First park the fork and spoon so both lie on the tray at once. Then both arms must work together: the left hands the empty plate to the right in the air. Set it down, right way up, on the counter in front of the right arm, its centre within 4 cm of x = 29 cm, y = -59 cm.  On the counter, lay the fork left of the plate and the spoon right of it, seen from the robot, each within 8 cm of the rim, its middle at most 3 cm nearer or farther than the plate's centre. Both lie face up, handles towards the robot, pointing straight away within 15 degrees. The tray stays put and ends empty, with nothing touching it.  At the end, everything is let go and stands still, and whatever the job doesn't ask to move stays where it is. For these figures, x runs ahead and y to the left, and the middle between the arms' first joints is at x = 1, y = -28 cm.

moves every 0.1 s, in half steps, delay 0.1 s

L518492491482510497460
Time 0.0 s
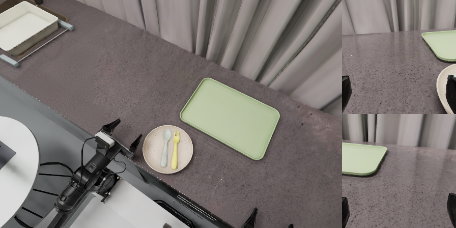C562 R586683255546508588589496454100 L462682333547509588587509452100

L535484481463520497460
L549474472447524498460
L555458471443522495468
L557458471442518501481
L559464470439514505493
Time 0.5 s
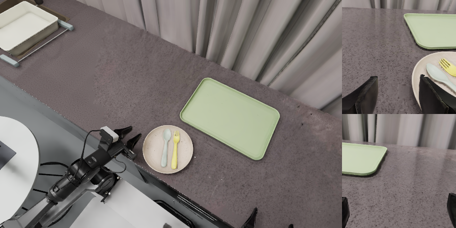C562 R586683255546508588589496454100 L469682328556534575581496441039

L564470470436512511500
L546476476459504509500
L548480475460500515500
L555486471462492526500
L564486467459484537500
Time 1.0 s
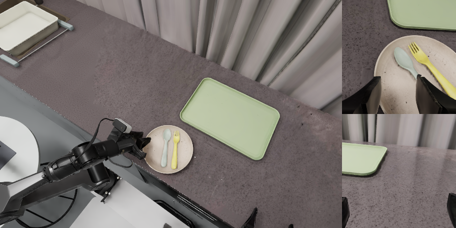C562 R586683255546508588589496454100 L479681321557563553577481439036

L565488464470476540500
L558494461480472543500
L543496466493474538500
L529496475503474531500
L508492495508482521500
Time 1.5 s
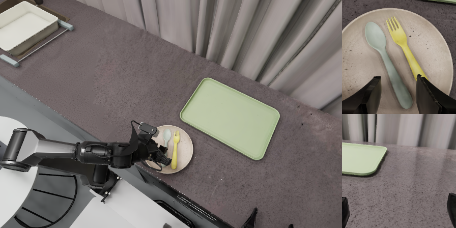C562 R586683255546508588589496454100 L492683310533585542587490451036

L495486510510486513500
L487482520511490507500
L485484521511492507500
L485484521511494507500
L485484521511494507500
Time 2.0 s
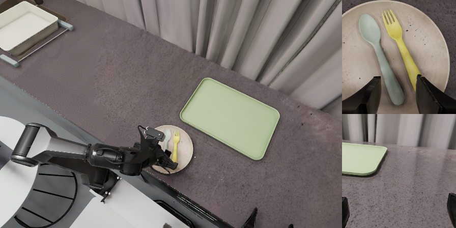C562 R586683255546508588589496454100 L494683308527586543589494455036

L486486518509494506500
L487492513506494506500
L490496506503496505500
L495500503
hold
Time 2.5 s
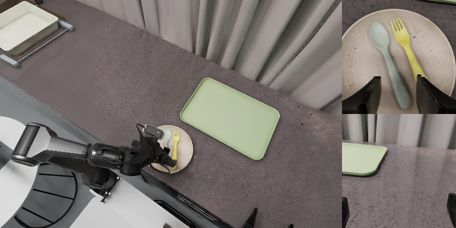C562 R586683255546508588589496454100 L493681310524585547590498457036

hold
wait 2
L504522507499482503500
L508544514500464507500
L512562519500450507500
L511568521500444507500
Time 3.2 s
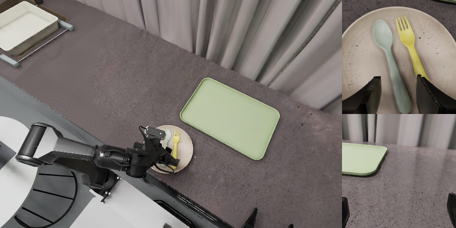C562 R586683255546508588589496454100 L493685311516585549594502467036

L505564520500452507500
L503560520503462508500
L499546517503476505500
L495536515502486503500
L490520511501494502500
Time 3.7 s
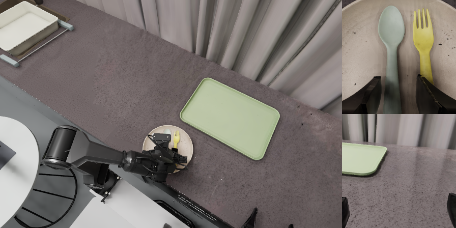C562 R586683255546508588589496454100 L496698313499585552599506492036

L484512508
L483504506
L483502506
L483502506499496503495
L482502504499496503495
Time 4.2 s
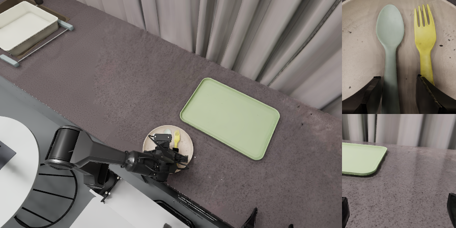C562 R586683255546508588589496454100 L496699314499585552600506493034

L485502502501498502492
L491498501500498500492
L494496501500498500492
L496496500500498500492
L497498499500498500492
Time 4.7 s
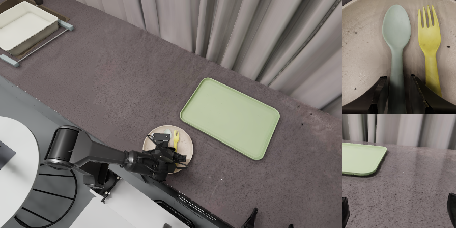C562 R586683255546508588589496454100 L495700314497585552600507494021

L497498499500500500492
L497500499500500500493
L498500501500500500495
L500500500501500502495
L500500500500500500506
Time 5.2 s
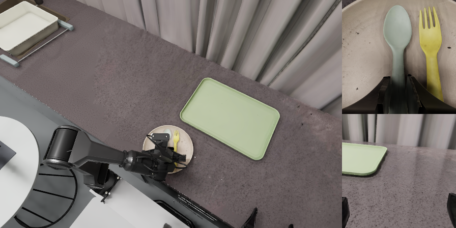C562 R586683255546508588589496454100 L494700314497585553600507494016

hold
hold
hold
L504472500498504497500
L506442501499508494500
L536418513499516491500
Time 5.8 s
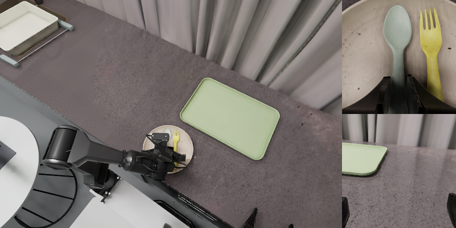C562 R586683255546508588589496454100 L494698315498585552600506494016

L565408525501522490500
L603432540503524498500
L628460550504524507500
L643486555504526507500
L649494558504530502500
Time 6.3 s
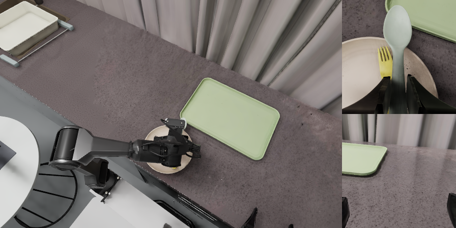C562 R586683255546508588589496454100 L510685322505585553598505482016

L654492557502532496500
L658486557502534492500
L660482556503534489500
L660476556503536486500
L650480552502534485500
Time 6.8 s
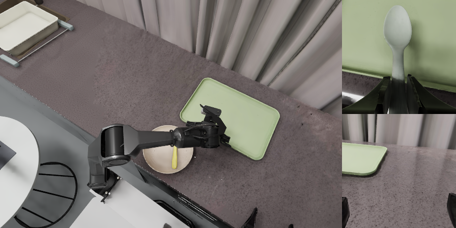C562 R586683255546508588589496454100 L538688334509585552593511465016

L638480548502532485500
L608492537502524485500
L582500526504520483500
L559496515503514482500
L550484509503510479500
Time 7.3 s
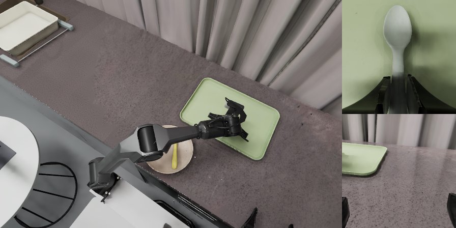C562 R586683255546508588589496454100 L558698343514586548586513451016

L543460504504508476520
L537448503504506476520
L532446502504506476512
L531446500504506476500
L531444500504506476500
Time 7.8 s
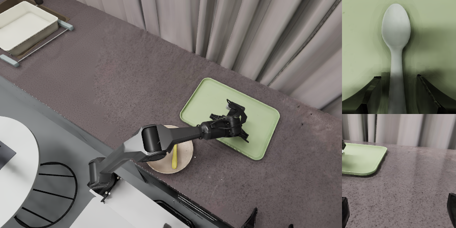C562 R586683255546508588589496454100 L560701344516586548586512450035

L528446499503504479500
L523448500503504482500
L516456499502502485500
L512466500501502490500
L507480500500500493500
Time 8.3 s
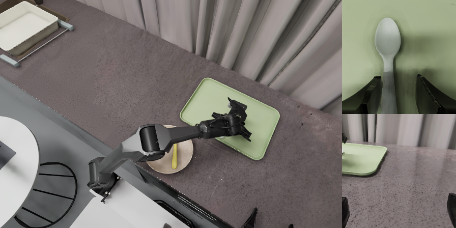C562 R586683255546508588589496454100 L563696344523584549586507449035

L503494501
hold
hold
hold
L481482488
L460464478
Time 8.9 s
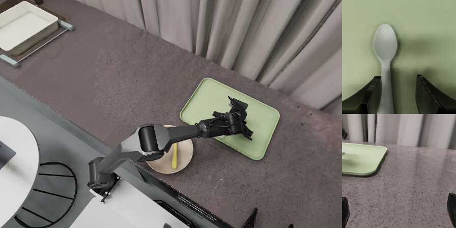C562 R586683255546508588589496454100 L564694344525584549586505449035

L430454459498494501500
L411454445497492502500
L397472432495492503500
L387488429496492505500
L383502429496492505500
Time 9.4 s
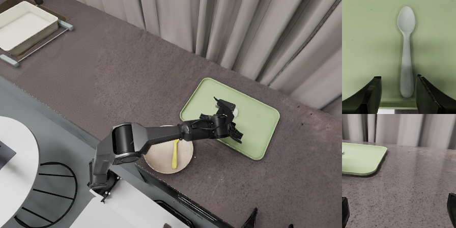C562 R586683255546508588589496454100 L548684335524585548588502453035

L383510429496492505500
L384514431497494507500
L385518433498494508500
L390522437496494509500
L393526442498494513500
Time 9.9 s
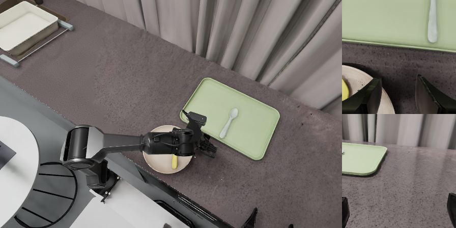C562 R586683255546508588589496454100 L524680320524586545590497457035

L404528452498496515500
L414530460501498516500
L430530471502498518500
L443532477503498520500
L463534490504498518500
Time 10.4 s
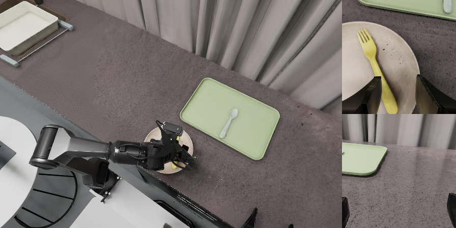C562 R586683255546508588589496454100 L507678309526587543591493459035

L477536498505500520500
L488536503505500520500
L490536506505500520500
L490536506505500520500
L492536505505500520500
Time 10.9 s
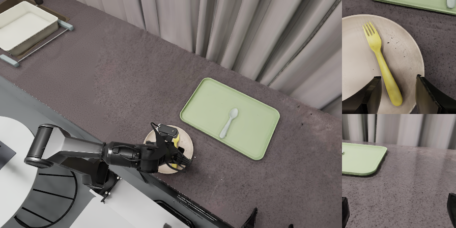C562 R586683255546508588589496454100 L505678308525587542591493459035

L493532504507500519500
L495524503504500514500
L497514502503500508500
L498506501
hold
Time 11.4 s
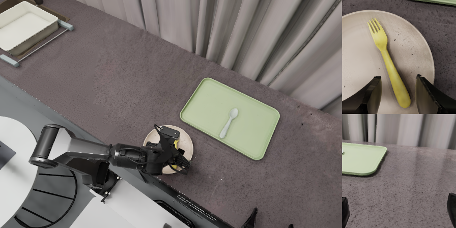C562 R586683255546508588589496454100 L503682308519588544591501459035

hold
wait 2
L501522506497482502500
L505542511492464505500
L505558516488448507500
L506562517485442507500
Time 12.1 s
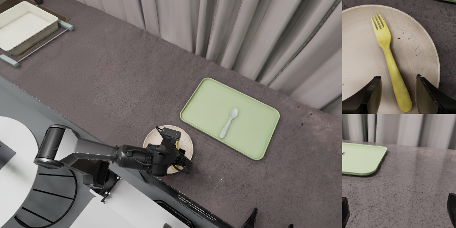C562 R586683255546508588589496454100 L503686309511589545595504468035

L507558515487450506500
L507554512490458504500
L505544508494474501500
L506532506496486498500
L501516502495492496500
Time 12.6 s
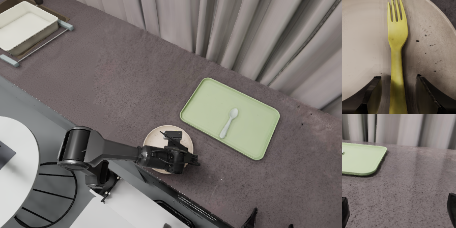C562 R586683255546508588589496454100 L504698312495591542599509494035

L497508499496494498500
L496502500497494499500
L494500499
L494498499497496499495
L494498499496496498495
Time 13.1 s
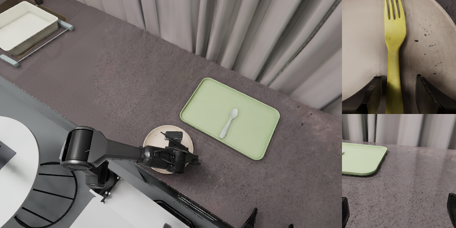C562 R586683255546508588589496454100 L505700312495591541600508495034

L494498499498496497492
L496498498499496498492
L498496497499498498492
L499498498499500498492
L499498498499500498492
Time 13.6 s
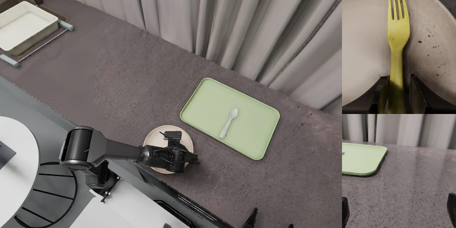C562 R586683255546508588589496454100 L504700312494591540600508497021

L500498500500500500492
L502498499500500500493
L503498501500500500493
L501498502500500500495
L503498501500500500506
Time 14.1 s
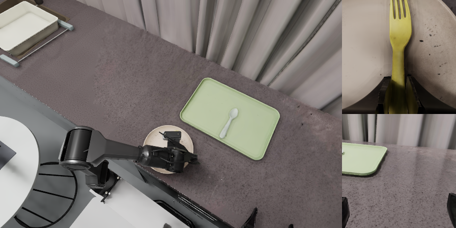C562 R586683255546508588589496454100 L504700312494591540600508497015

hold
hold
hold
hold
hold
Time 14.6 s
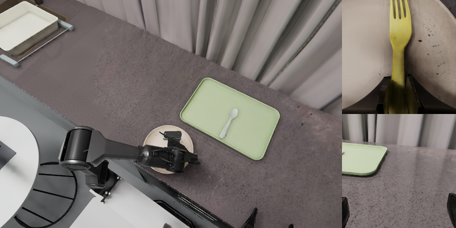C562 R586683255546508588589496454100 L504700312495592540600507497015

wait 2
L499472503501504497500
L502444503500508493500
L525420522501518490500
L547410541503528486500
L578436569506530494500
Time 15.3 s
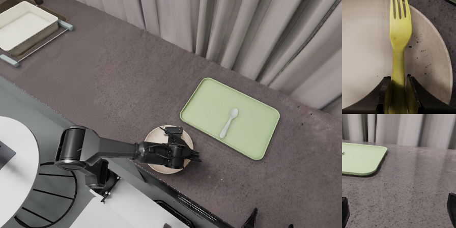C562 R586683255546508588589496454100 L507692314500592540600504492015

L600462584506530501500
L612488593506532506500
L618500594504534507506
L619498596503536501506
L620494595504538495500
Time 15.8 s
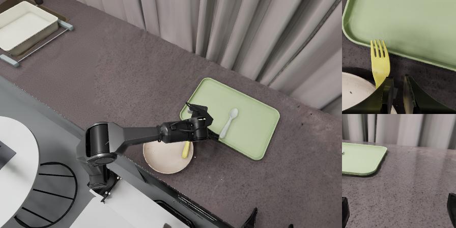C562 R586683255546508588589496454100 L527687332505591541596508472010

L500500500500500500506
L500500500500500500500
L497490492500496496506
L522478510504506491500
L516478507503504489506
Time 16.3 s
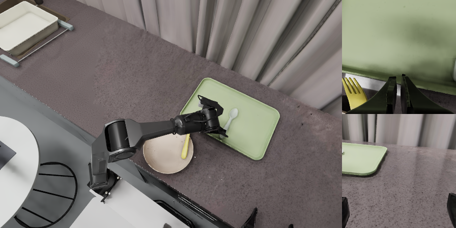C562 R586683255546508588589496454100 L532691338502592539593512466004

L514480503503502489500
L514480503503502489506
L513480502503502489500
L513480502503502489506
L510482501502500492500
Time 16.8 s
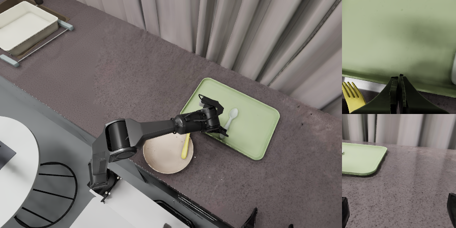C562 R586683255546508588589496454100 L533690338503592539593511465000

L507486500501500494500
L503490501
L502494499
hold
hold
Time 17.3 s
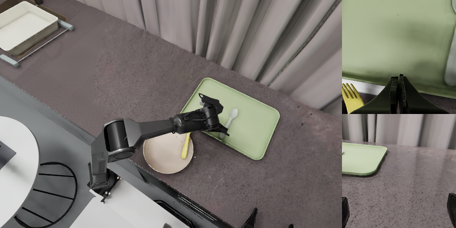C562 R586683255546508588589496454100 L534689338506591540593509465000

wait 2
L487484487504496491528
L476468473507494484528
L453462454510490475518
L439466439513490471500
L430484437513490468500
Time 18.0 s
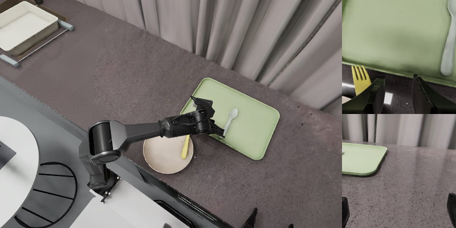C562 R586683255546508588589496454100 L529683333514589543595500470028

L430496437514490470500
L439508448512492474500
L448514455511494476500
L462518465511496484500
L471520473510498489500
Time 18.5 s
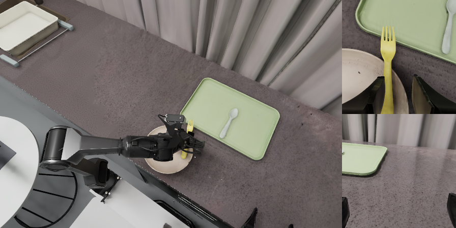C562 R586683255546508588589496454100 L515679321529581551595480477028

L485518488510500496500
L495518496508502502500
L501518502506502506500
L503520505505502508500
L503520505506504510500
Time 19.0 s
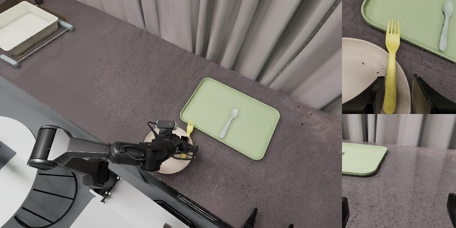C562 R586683255546508588589496454100 L512679318534578553594473479028

L503522505506504510500
L502520503505504508500
L502518503504502507500
L501510502
L500506500
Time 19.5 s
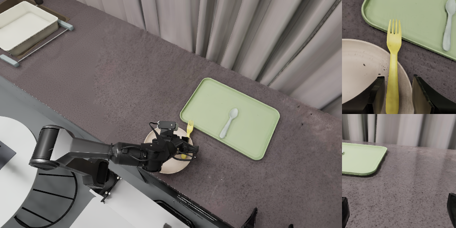C562 R586683255546508588589496454100 L512681319533577554594476477028

hold
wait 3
L503520501499500503500
L507540500499498506500
L510556501497498507500
L511558503497498507500
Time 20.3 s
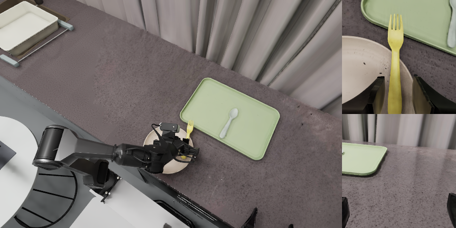C562 R586683255546508588589496454100 L512685318531578554595479476028

L513556506
L514554510498496504500
L512544511498496501495
L507532512500496500495
L501516509
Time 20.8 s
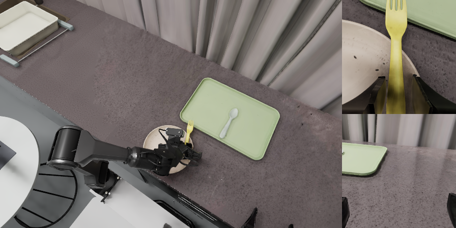C562 R586683255546508588589496454100 L516697319528580553595483475024

L498506508
L494500506
L494498506
L494498506497494499495
L494498506497494499495
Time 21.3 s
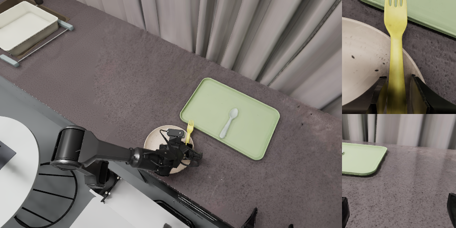C562 R586683255546508588589496454100 L516698319529579554595482475023

L493498504498496501492
L496498500499498498492
L497498499499498498492
L499498498499498498495
L497498499500498500495
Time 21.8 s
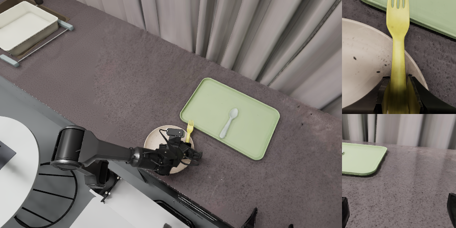C562 R586683255546508588589496454100 L516698319528580554596482477017

L498498501500500500506
hold
hold
hold
L501468502499502503500
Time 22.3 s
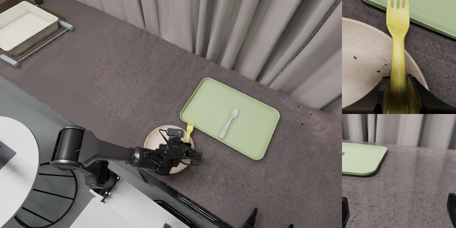C562 R586683255546508588589496454100 L516698319528580553596482477017

L505440504499506503500
L535424530498516513500
L566422553497524521500
L597452576496532528500
L612486586495536534500
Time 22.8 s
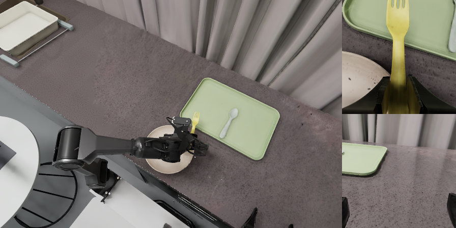C562 R586683255546508588589496454100 L522687325525583550595488472017

L611512584494536532500
L605522578494536528500
L584532559494530518500
L564536543495524510500
L544530525497514502500
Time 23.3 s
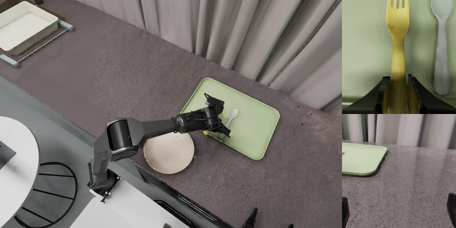C562 R586683255546508588589496454100 L541693341514590540587507452017

L532518513500508496500
L523498507501504490519
L521482503502502487519
L520480502503502489511
L517476501503502489500
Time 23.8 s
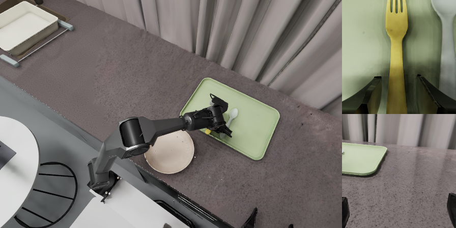C562 R586683255546508588589496454100 L543700344512592538585510448035

L517474501502502487500
L517474501502502487500
L514474500503502489500
L511476498502500492500
L506480499501500494500
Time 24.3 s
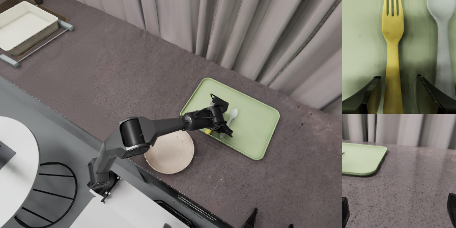C562 R586683255546508588589496454100 L545699344514591538585508448035

L504488500
L502494499
hold
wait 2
L480476491497496495500
L462452481495490492500
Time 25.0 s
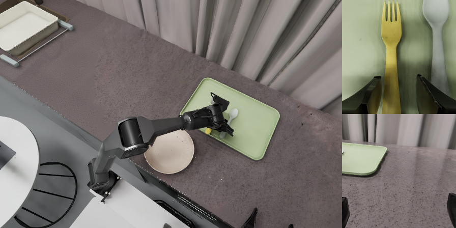C562 R586683255546508588589496454100 L545697344517591539585507448035

L427444463488478484500
L403450450480468479500
L382476439476462477495
L378494437474460474495
L377510435473460472495
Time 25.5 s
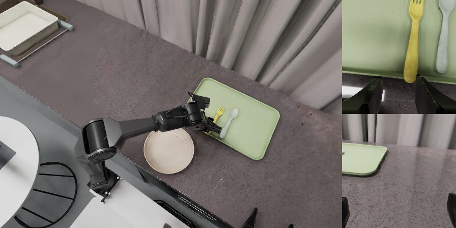C562 R586683255546508588589496454100 L528685335523591534592490463032

L377520435473458472500
L380524436473458472500
L382528435471458473500
L383530436471460473500
L384532435470460474500
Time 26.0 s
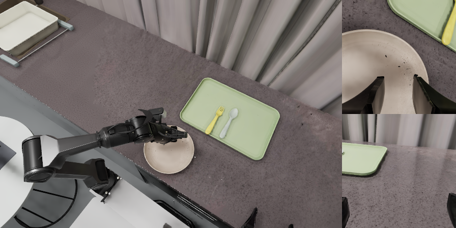C562 R586683255546508588589496454100 L501683320536589529593465493029

L391532438470464479500
L396532440470466481500
L411534447471470487500
L421534453473474491500
L442530463476480496500
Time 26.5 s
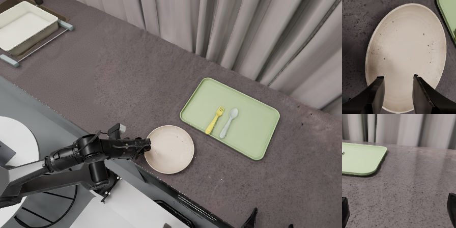C562 R586683255546508588589496454100 L477683308549582528581445519029

L456532471478484499500
L481530484483492506500
L499528491486496508500
L510526496489500512500
L512524497489500512500
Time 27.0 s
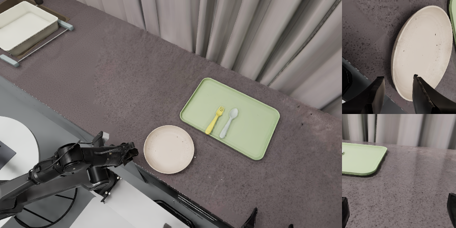C562 R586683255546508588589496454100 L469684303553580527575441530029

L513524499490502514500
L513524499490502514500
L512524500491502512500
L510518501494500509500
L507512500496500505500
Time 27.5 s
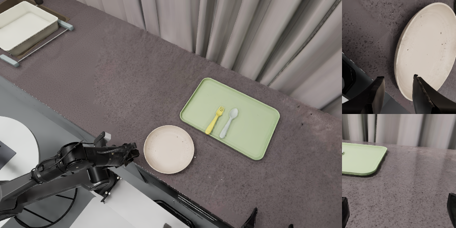C562 R586683255546508588589496454100 L470686303550583524577444531029

L504506502
hold
hold
hold
hold
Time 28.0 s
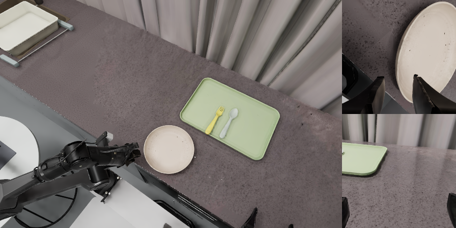C562 R586683255546508588589496454100 L470687303549584523578446532029

L518522506499502503500
L535542511498502504500
L544556515498502504500
L544554517499500503500
L534544517
L526532515
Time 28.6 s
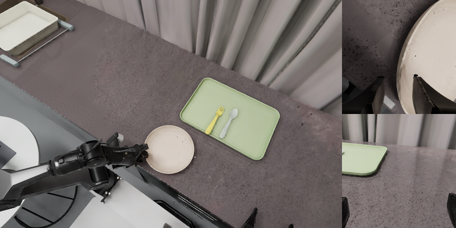C562 R586683255546508588589496454100 L478697305546586520580450533029

L515516509
L508506505
hold
hold
L498498501503500501472
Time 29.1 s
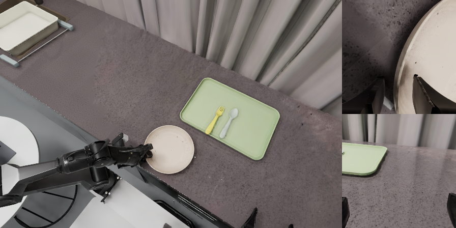C562 R586683255546508588589496454100 L480699306546586521580449533029

L498498501503500501472
L497498502503500501486
hold
L498496501
hold
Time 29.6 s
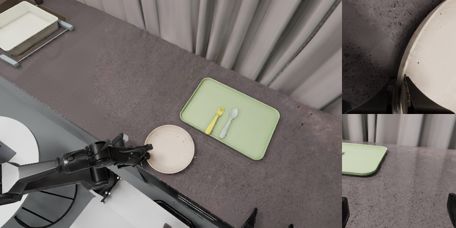C562 R586683255546508588589496454100 L479700306546586522580449532005

hold
hold
hold
hold
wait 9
R488486507499496524460 L507480500
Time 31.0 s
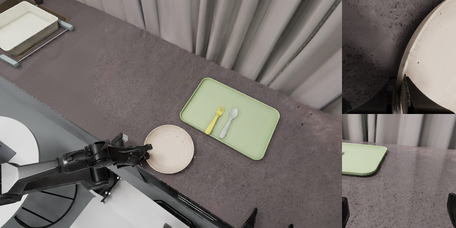C562 R586683255546508588589496454100 L479700306546586522580450532005

R476472518497490549460 L512462500
R464460525496488569460 L524444497499508498496
R458454531493488575462 L532436494499514498496
R455458533488490578475 L548442489498522501496
R453462534483492579490 L559448485498524501496
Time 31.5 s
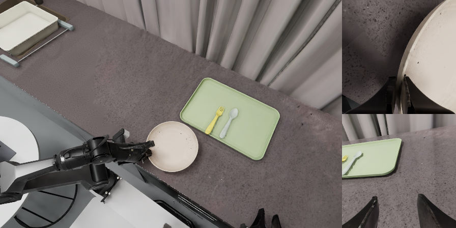C562 R579679258535525590588525459034 L483690306548585521581448528005

R448466537479494576500 L571462482498524501496
R443470538477496576500 L576470479497524499496
R438474536471498575500 L582478477497524499496
R432476535466500573500 L588480478498524497496
R427480534462504571500 L591480479497522495496
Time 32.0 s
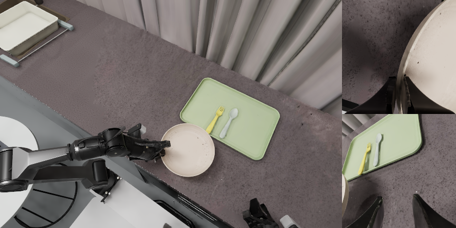C562 R565673264512550586566561455029 L496683304548587513586451515005

R429484530456506565500 L588482478497522495496
R429490526452508558500 L576480479499518494496
R425492523449508555500 L564482481497514492496
R430496516453508546500 L541484486497508492496
R439498508459506537500 L521486489497504492496
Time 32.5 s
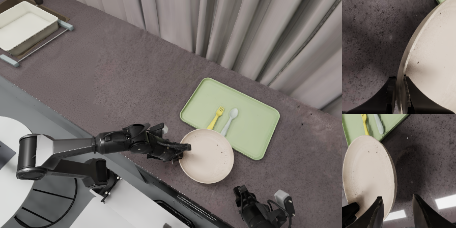C562 R549668270489573568534567434029 L511682302548588506588452504005

R460500499473504521500 L511488491499502494496
R477500493484500512500 L508488490499502494496
R488500491492498505500 L506488491499502494496
R492500491494496501500 L507486493497500492496
R495500492494496501500 L506488494499500494496
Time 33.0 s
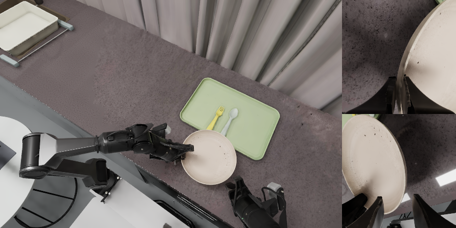C562 R543667271482578559524562425029 L512682301548588505588452503005

R495500492494496501500 L504490495
R496500493496496500500 L501492497
R497500495 L499492498
L500494500
hold
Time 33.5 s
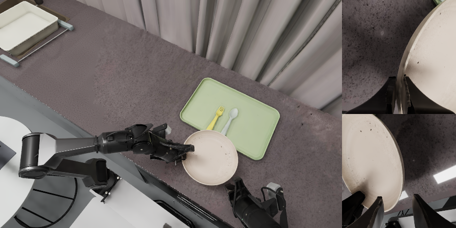C562 R542667270481580557524560424029 L513681300550587505587450504005

hold
hold
R494524518497500499500
R490550532494500499500
R485566544494502499500
R486572546
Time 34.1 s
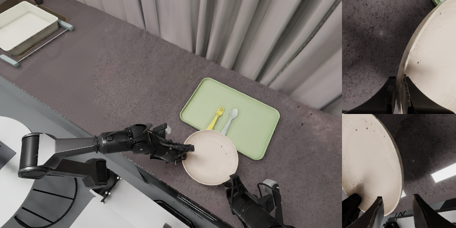C562 R541671272480581555525558423029 L513681300550586505586450504005

R491558539
R496546531
R499524517
R501512506
R503504501
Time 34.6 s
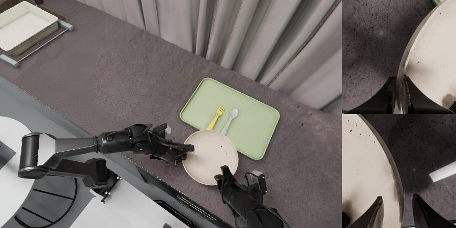C562 R539681279481583553525556421029 L513681300550586505586450504005

R503502498
R503502498501500497472
R503502498501500497472
R503502498501500497486
hold
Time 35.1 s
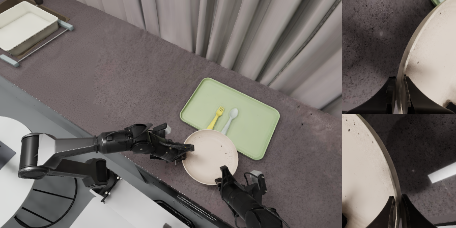C562 R539682279482583553526556421005 L513680301550586505586450504005

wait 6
L501500497498500501532
L501500497500500500532
L499502498498500501523
R498494504 L496506500499500503505
R498494504 L496508500
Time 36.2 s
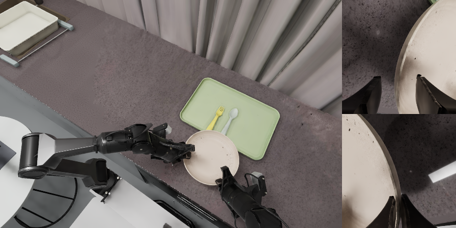C562 R539682278482583552523555420005 L514680300551586505586449503036

R498494504 L496506500
R497494502 L494506501
R498494504 L475482501
R498494504 L458458500
R514498489501506502496 L432450512499492503500
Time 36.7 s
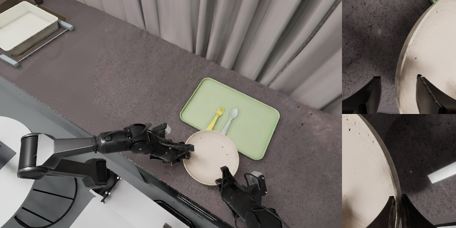C562 R539682279482583553525556421005 L511677300551586504586449504036

R532502475501514502496 L415452522500486500500
R560510453501526502496 L403474534501478502500
R581520433498536501496 L399490539499474503500
R599526420496548500496 L407506537498470504500
R606530413494556501496 L415512534496472505500
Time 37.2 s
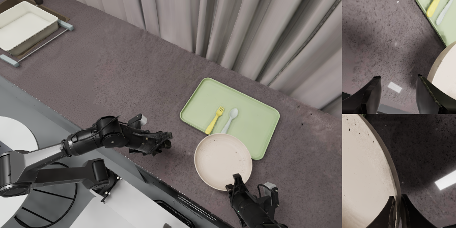C562 R549682273490581558514559420005 L495669307552585513583447515036

R606530413495564503496 L434514527496476505500
R601532413493568504496 L447514521496480505500
R594534420493568504496 L470514509496490505500
R589536423493568504496 L487512501496496505500
R583544429493568504496 L498514497496500505500
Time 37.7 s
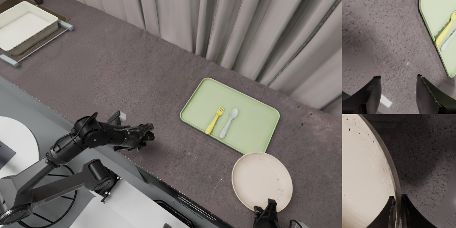C562 R569684259517580558478560423005 L483669312549584522580447528036

R580556431494568506496 L502514496493500504500
R562568445494556506496 L501514497494500506500
R548574460496542505496 L502514499496500505500
R530566479498524504496 L501512497
R519558488498514501496 L500508500
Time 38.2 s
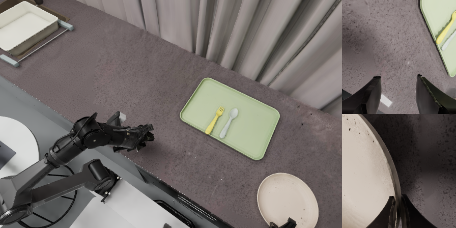C562 R582694249536581547450559436005 L482669311549585521580447528036

R508538495498506501496 L501504502
R505526497
R503516498
R501514497496502505496
R501514497496502505522
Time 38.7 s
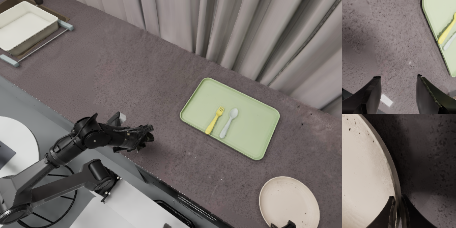C562 R584698249538580546449560438005 L482670311548585521580447529036

R501516497496502505522
R499514498496502505516
R498514497496500505500
R495512496496500505500
R496508498
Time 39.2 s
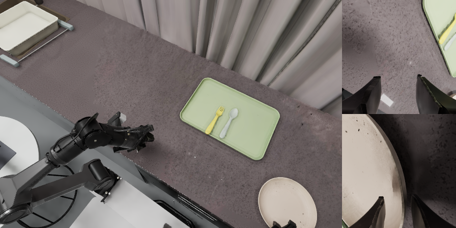C562 R585699249538580545448559438026 L482670311548585521580448529036

R496506498
R496504498
hold
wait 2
R493470493497496499509
R487440487493492497509
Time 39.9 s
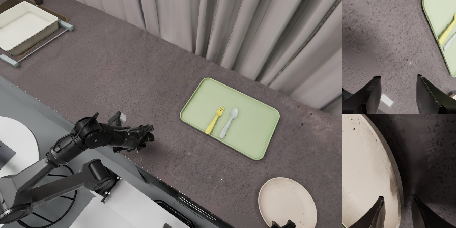C562 R584700248537582545447558438028 L482670311548585521580448529036

R475418509490474492505
R465414531487456487500
R461434555485444483500
R462454568485442483500
R463472584484442482500
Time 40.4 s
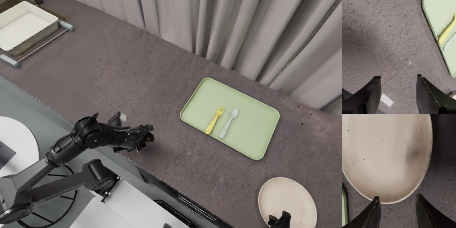C562 R577687252529584546468554422034 L482670311548585521580448529036

R462480594486442481500
R461482607488442477500
R458480618489442474500
R454478627491442470500
R451478634493442469500
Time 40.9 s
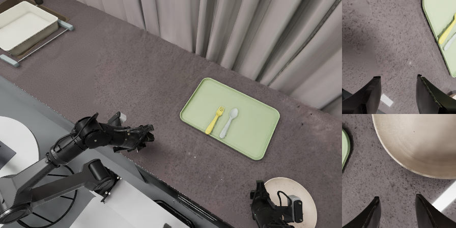C562 R567686272518588544513542410034 L482670311548585521580448529036

R451476637494444468500
R450474635493446466500
R451470634495450465500
R452468631495452465500
R455464625495456465500
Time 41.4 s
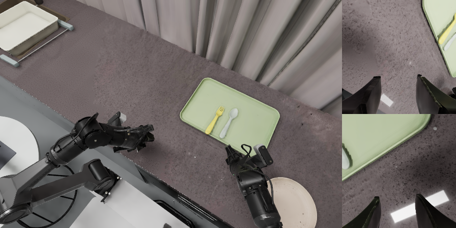C562 R557688298518589542548529417034 L482670311548585521580448529036

R457460624495458465500
R460454614498462466500
R463450608499464468500
R472444591501470471500
R480438578505474474500
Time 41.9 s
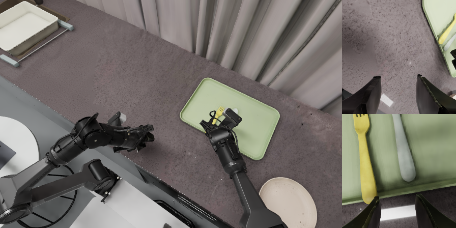C562 R547691324523589540574511433034 L482670311548585521580448529036

R490430556508482479500
R498424542508486483500
R507420519510492486500
R515416502511498491500
R519414493513500494500
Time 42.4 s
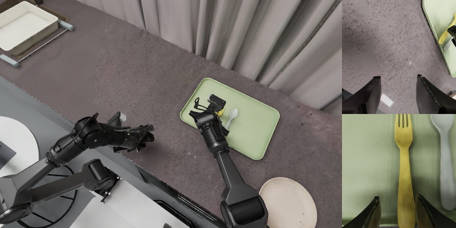C562 R542694336526588539583501444034 L482670311548585521580448529036

R520412490514502496500
R520412490516502495500
R520412490516502495500
R516416492515502498500
R512428493513502499500
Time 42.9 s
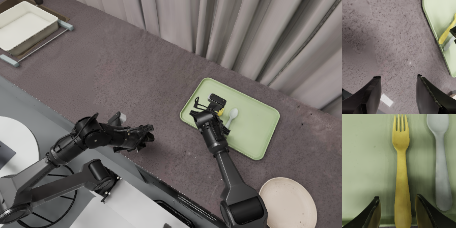C562 R543691336528587540583499444034 L482670311548585521580448529036

R507450496510500501500
R503474498
R500492500
hold
R500504500
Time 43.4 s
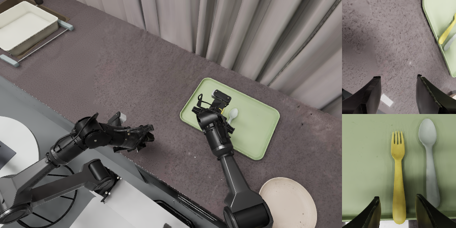C562 R545683336528585544582502443034 L482670311548585521580448529036

R500504500
R500504500
R500504500
hold
hold
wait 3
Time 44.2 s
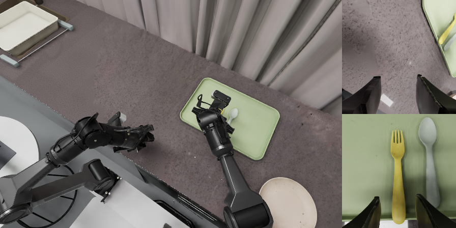C562 R545683336528585544582502443034 L482670311548585521580448529036

hold
R503522508495500503500
R505544516490500506500
R509568522485500510500
R509584525481500512500
R505580520484500508500
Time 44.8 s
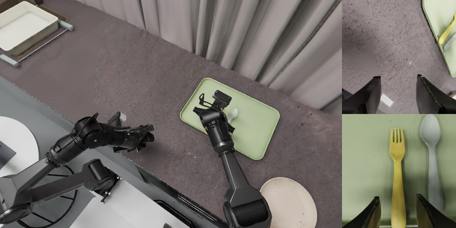C562 R546691338525588539582501444034 L482670311548585521580448529036

R503570517487500506500
R500552512493500504500
R497538511
R497524507
R496518500
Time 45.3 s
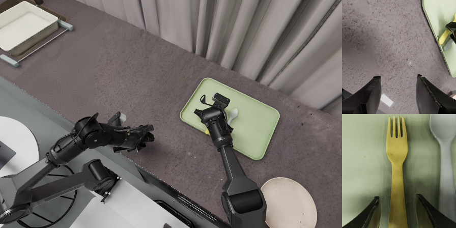C562 R547699340524590536583500444034 L482670311548585521580448529036

R496514498
R496512498
R496512498495502503495
R496512498495502503495
R498508497497502502492
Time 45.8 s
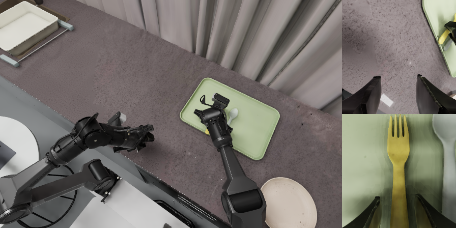C562 R547701341523591535583500444032 L482670311548585521580448529036

R500502496498500501492
R501498497498500501492
R501498497498500501492
R501498497500500500492
R500498500500500500492
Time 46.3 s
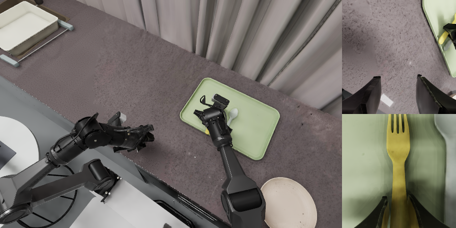C562 R547702340523591534583500444017 L482670311548585521580448529036

R500498500500500500493
R500498500500500500495
R500498500500500500495
R500498500500500500506
hold
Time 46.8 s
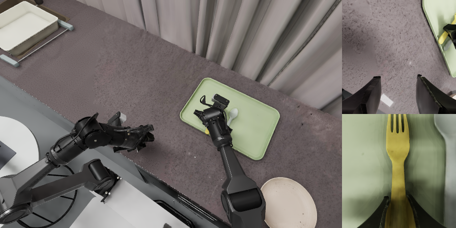C562 R547702340523591534583500443015 L482670311548585521580448529036

hold
hold
R500470500504498500500
R501442497507498500500
R510420468506496499500
R521408440
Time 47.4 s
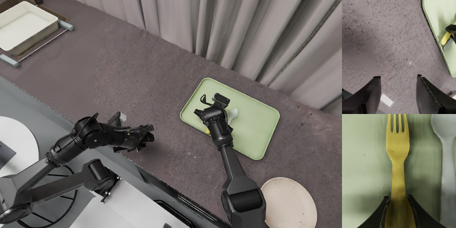C562 R547698340523591535583501444015 L482670311548585521580448529036

R537436401502496499500
R548472376
R551504367501498497500
R551516369
R550520372505502497500
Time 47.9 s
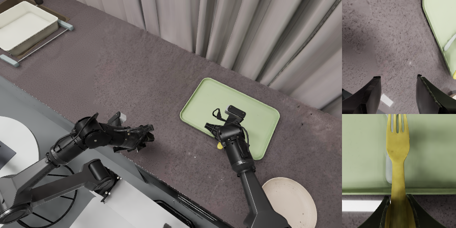C562 R555686316522591536584501446015 L482670311548585521580448529036

R553520373507504496500
R554524372504506495500
R556528374504506495500
R550542384501508494500
R546554392500510496500
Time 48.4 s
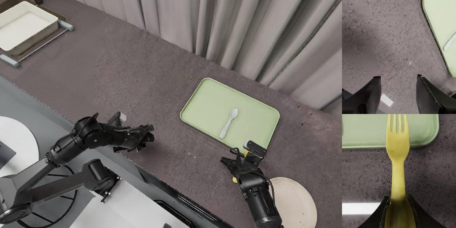C562 R566686288525588540582502443015 L482670311548585521580448529036

R531576429498506497500
R520592460
R509590488
R503582498
R502560503
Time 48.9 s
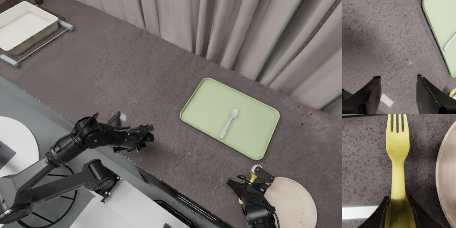C562 R571696274528587542580503441015 L482670311548585521580448529036

R502546503492500498500
R501538502490500499500
R500538500489500497500
R500538500489500497500
R500538500487500498500
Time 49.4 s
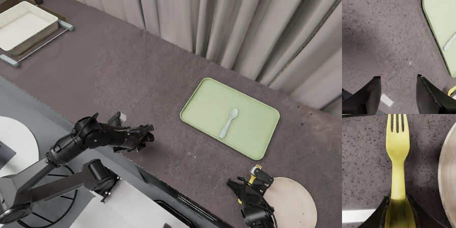C562 R572698275528586543580504440015 L482670311548585521580448529036

R497532499490498499520
R497522499493498500520
R499512498496498500512
R500504500
hold
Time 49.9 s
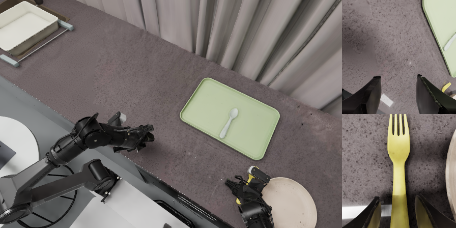C562 R572702275528587540580501441034 L482670311548585521580448529036

hold
hold
hold
hold
hold
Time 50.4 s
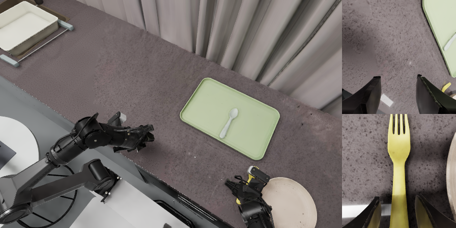C562 R572703275528588539581500441034 L482670311548585521580448529036

R498470513
R495440526
R489420561500498500500
R481416587500496500500
R474434613498494501500
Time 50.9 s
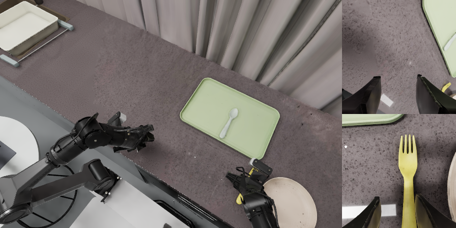C562 R571694281528588539581501441034 L482670311548585521580448529036

R471450627498492501500
R469466635498492501500
R468472638500494500500
R468472633
R468468626
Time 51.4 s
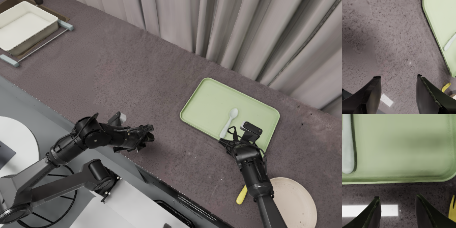C562 R566688309526589537583500444034 L482670311548585521580448529036

R472464610
R475460593
R480456569506498501500
R483452553507498503500
R488450526508498502500
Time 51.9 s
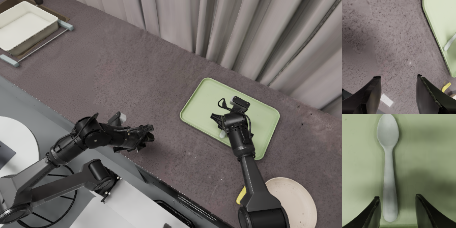C562 R561690332526590535583498444034 L482670311548585521580448529036

R493450507508498502500
R495448496510498501500
R495446496510500501500
R495446496512500500500
R495446496512500500500
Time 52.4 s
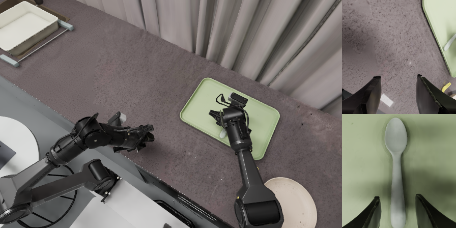C562 R560690334525591534583497445034 L482670311548585521580448529036

R497450495510500501500
R500460496510500501500
R502476499
R503492501
R501504502
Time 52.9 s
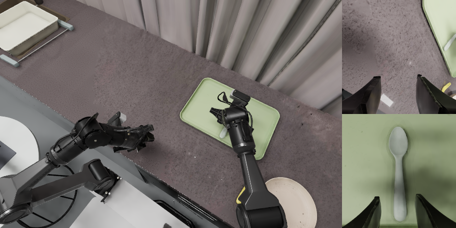C562 R560683334524589538584501445034 L482670311548585521580448529036

R501506502
R501504502
R499504503
R501502502
hold
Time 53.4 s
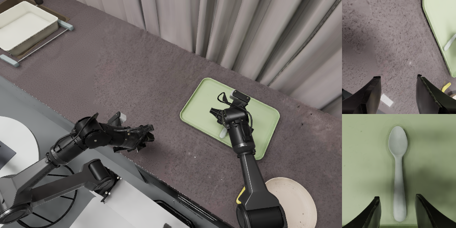C562 R560684334524589538583501445034 L482670311548585521580448529036

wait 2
R503522505497500502500
R505546511495500503500
R508570516492498503500
R509592518490498504500
R508590516490498504500
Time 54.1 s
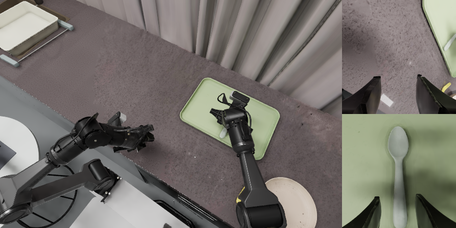C562 R561689335524589538584501445034 L482670311548585521580448529036

R507580515493498504500
R505558511496498505500
R503544508
R500528504
R500518500
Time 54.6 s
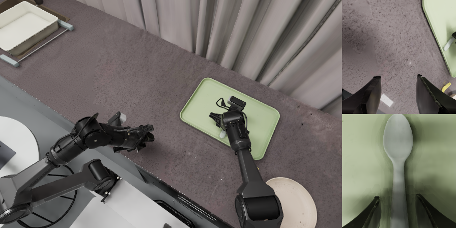C562 R562701338523591536584500446034 L482670311548585521580448529036

R499514498
R499512498
R499510498497500502495
R499510498497500502495
R499508498497500502492
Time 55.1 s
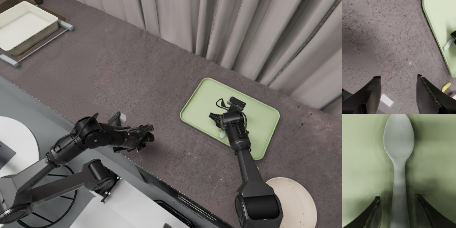C562 R562702338523591536584500446031 L482670311548585521580448529036

R499504498498500501492
R502500499498500501492
R502498499500500500492
R500498500500500500492
R500498500500502500492
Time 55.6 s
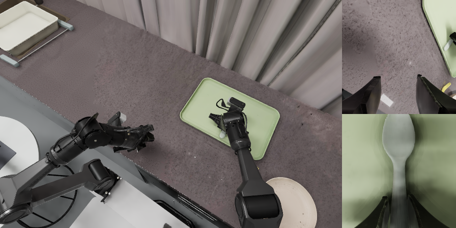C562 R562703338522591535584500446017 L482670311548585521580448529036

R500498500500502500493
R500498500500500500495
R500498500500500500495
R500500500500500500506
hold
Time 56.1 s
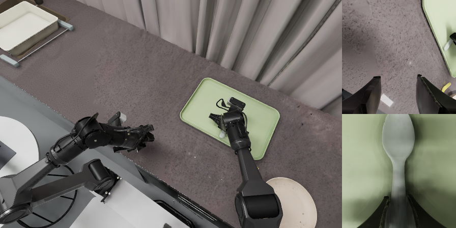C562 R562703338522591534584500446015 L482670311548585521580448529036

hold
hold
R501470497
R501442497500496500500
R519420470500490500500
R538412443499482498500
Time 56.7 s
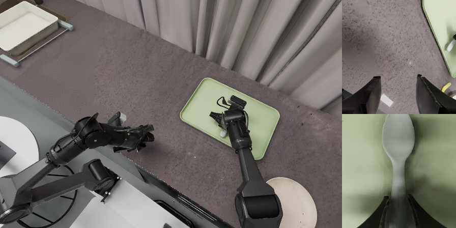C562 R562699337522591534585500447015 L482670311548585521580448529036

R563434409501482497500
R577464386501484497500
R581492377500486500500
R581504381502486499500
R579506385503488501500
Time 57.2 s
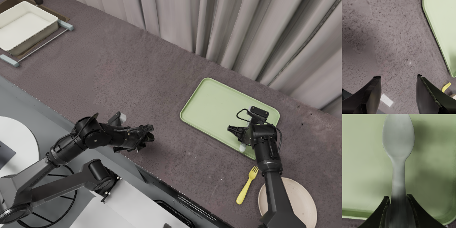C562 R577687317519592535589499455015 L482670311548585521580448529036

R579510385503490501500
R579512385503494501500
R577516386
R577518386501500502500
R577520386499504503500
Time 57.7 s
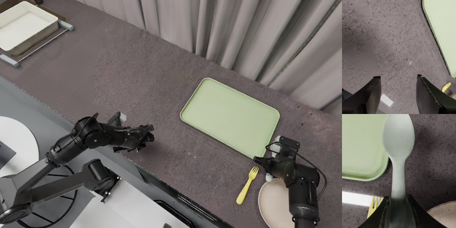C562 R595686290519591537591498458015 L482670311548585521580448529036

R577522386499508503500
R577524386499510503500
R577526386499512506500
R576528387497514507500
R575528385498518508500
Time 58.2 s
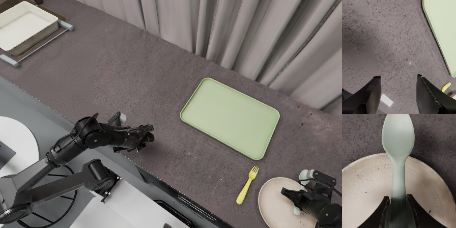C562 R613686264524590536587496451015 L482670311548585521580448529036

R573530386499520510500
R568540394500520512500
R565550403503516512500
R543576436502508515500
R524598466502500515500
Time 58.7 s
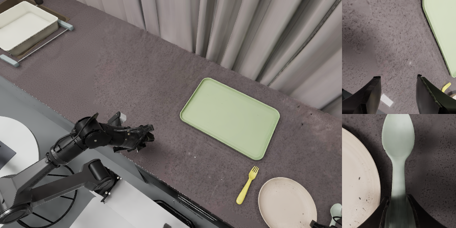C562 R628687239531590530580493441015 L482670311548585521580448529036

R509598492506498513500
R505588504507500512500
R501562509507502512500
R497544511507504512500
R496534512506506513500
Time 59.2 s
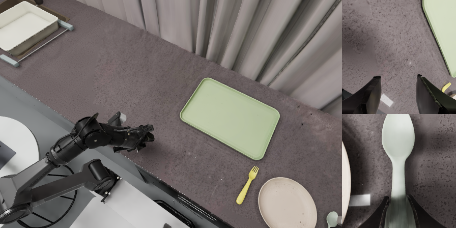C562 R631698236529591530582493443015 L482670311548585521580448529036

R495532510506506513500
R493532511506506513500
R493532511506504513500
R494526509505504511520
R495516508504502507520
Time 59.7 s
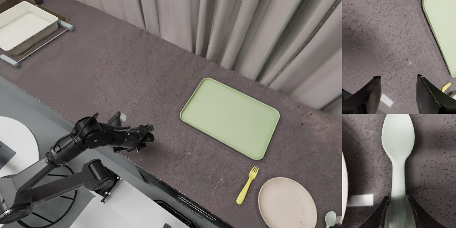C562 R631701236527591531581496442019 L482670311548585521580448529036

R496508505502502503512
R497504502
hold
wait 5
R498468497502504499500
R496436493505508497500
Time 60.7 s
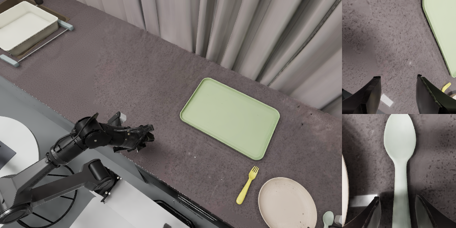C562 R630703237525591532580499441034 L482670311548585521580448529036

R478400495511512491500
R462374495516516483500
R432380505518514479500
R409390512519508481500
R394410519520500483500
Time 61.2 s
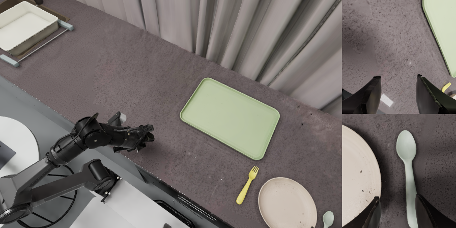C562 R622684237536586537575498434034 L482670311548585521580448529036

R385428524522494486500
R395440525521490489500
R407448525521488492500
R427456522517488494500
R442464520513490494500
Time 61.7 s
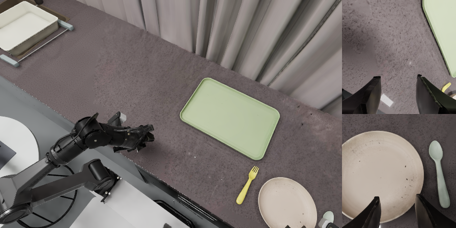C562 R599669242542575551579498438034 L482670311548585521580448529036

R471478514508494497500
R492486510506500499500
R505490508
R511490507
R513492506
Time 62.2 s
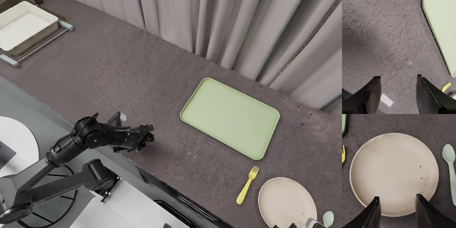C562 R594667243541573554580499441034 L482670311548585521580448529036

R514492503
R514492503
R514492503
R509494504
R507496503
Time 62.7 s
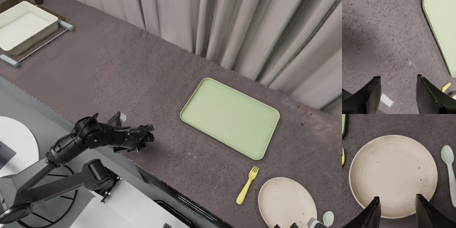C562 R595667243542573554580499440034 L482670311548585521580448529036

hold
hold
hold
hold
hold
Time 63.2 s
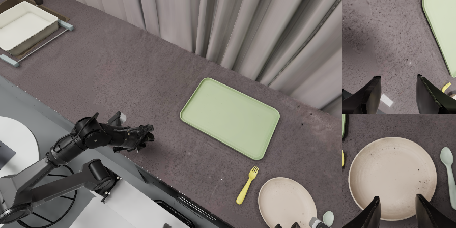C562 R595666244542572555580499440034 L482670311548585521580448529036

hold
hold
hold
hold
hold
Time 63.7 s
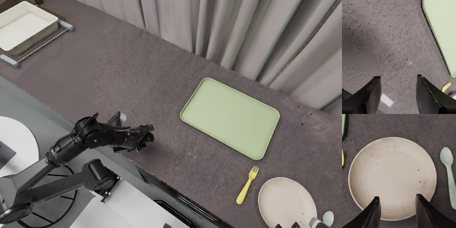C562 R595666244542572555580499440034 L482670311548585521580448529036

hold
hold
hold
hold
hold
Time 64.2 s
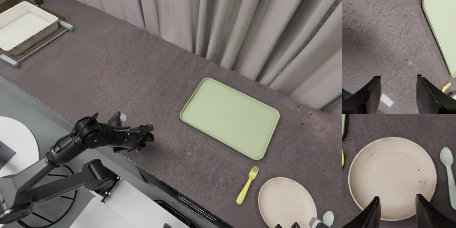C562 R595666244542572555580499440034 L482670311548585521580448529036

done
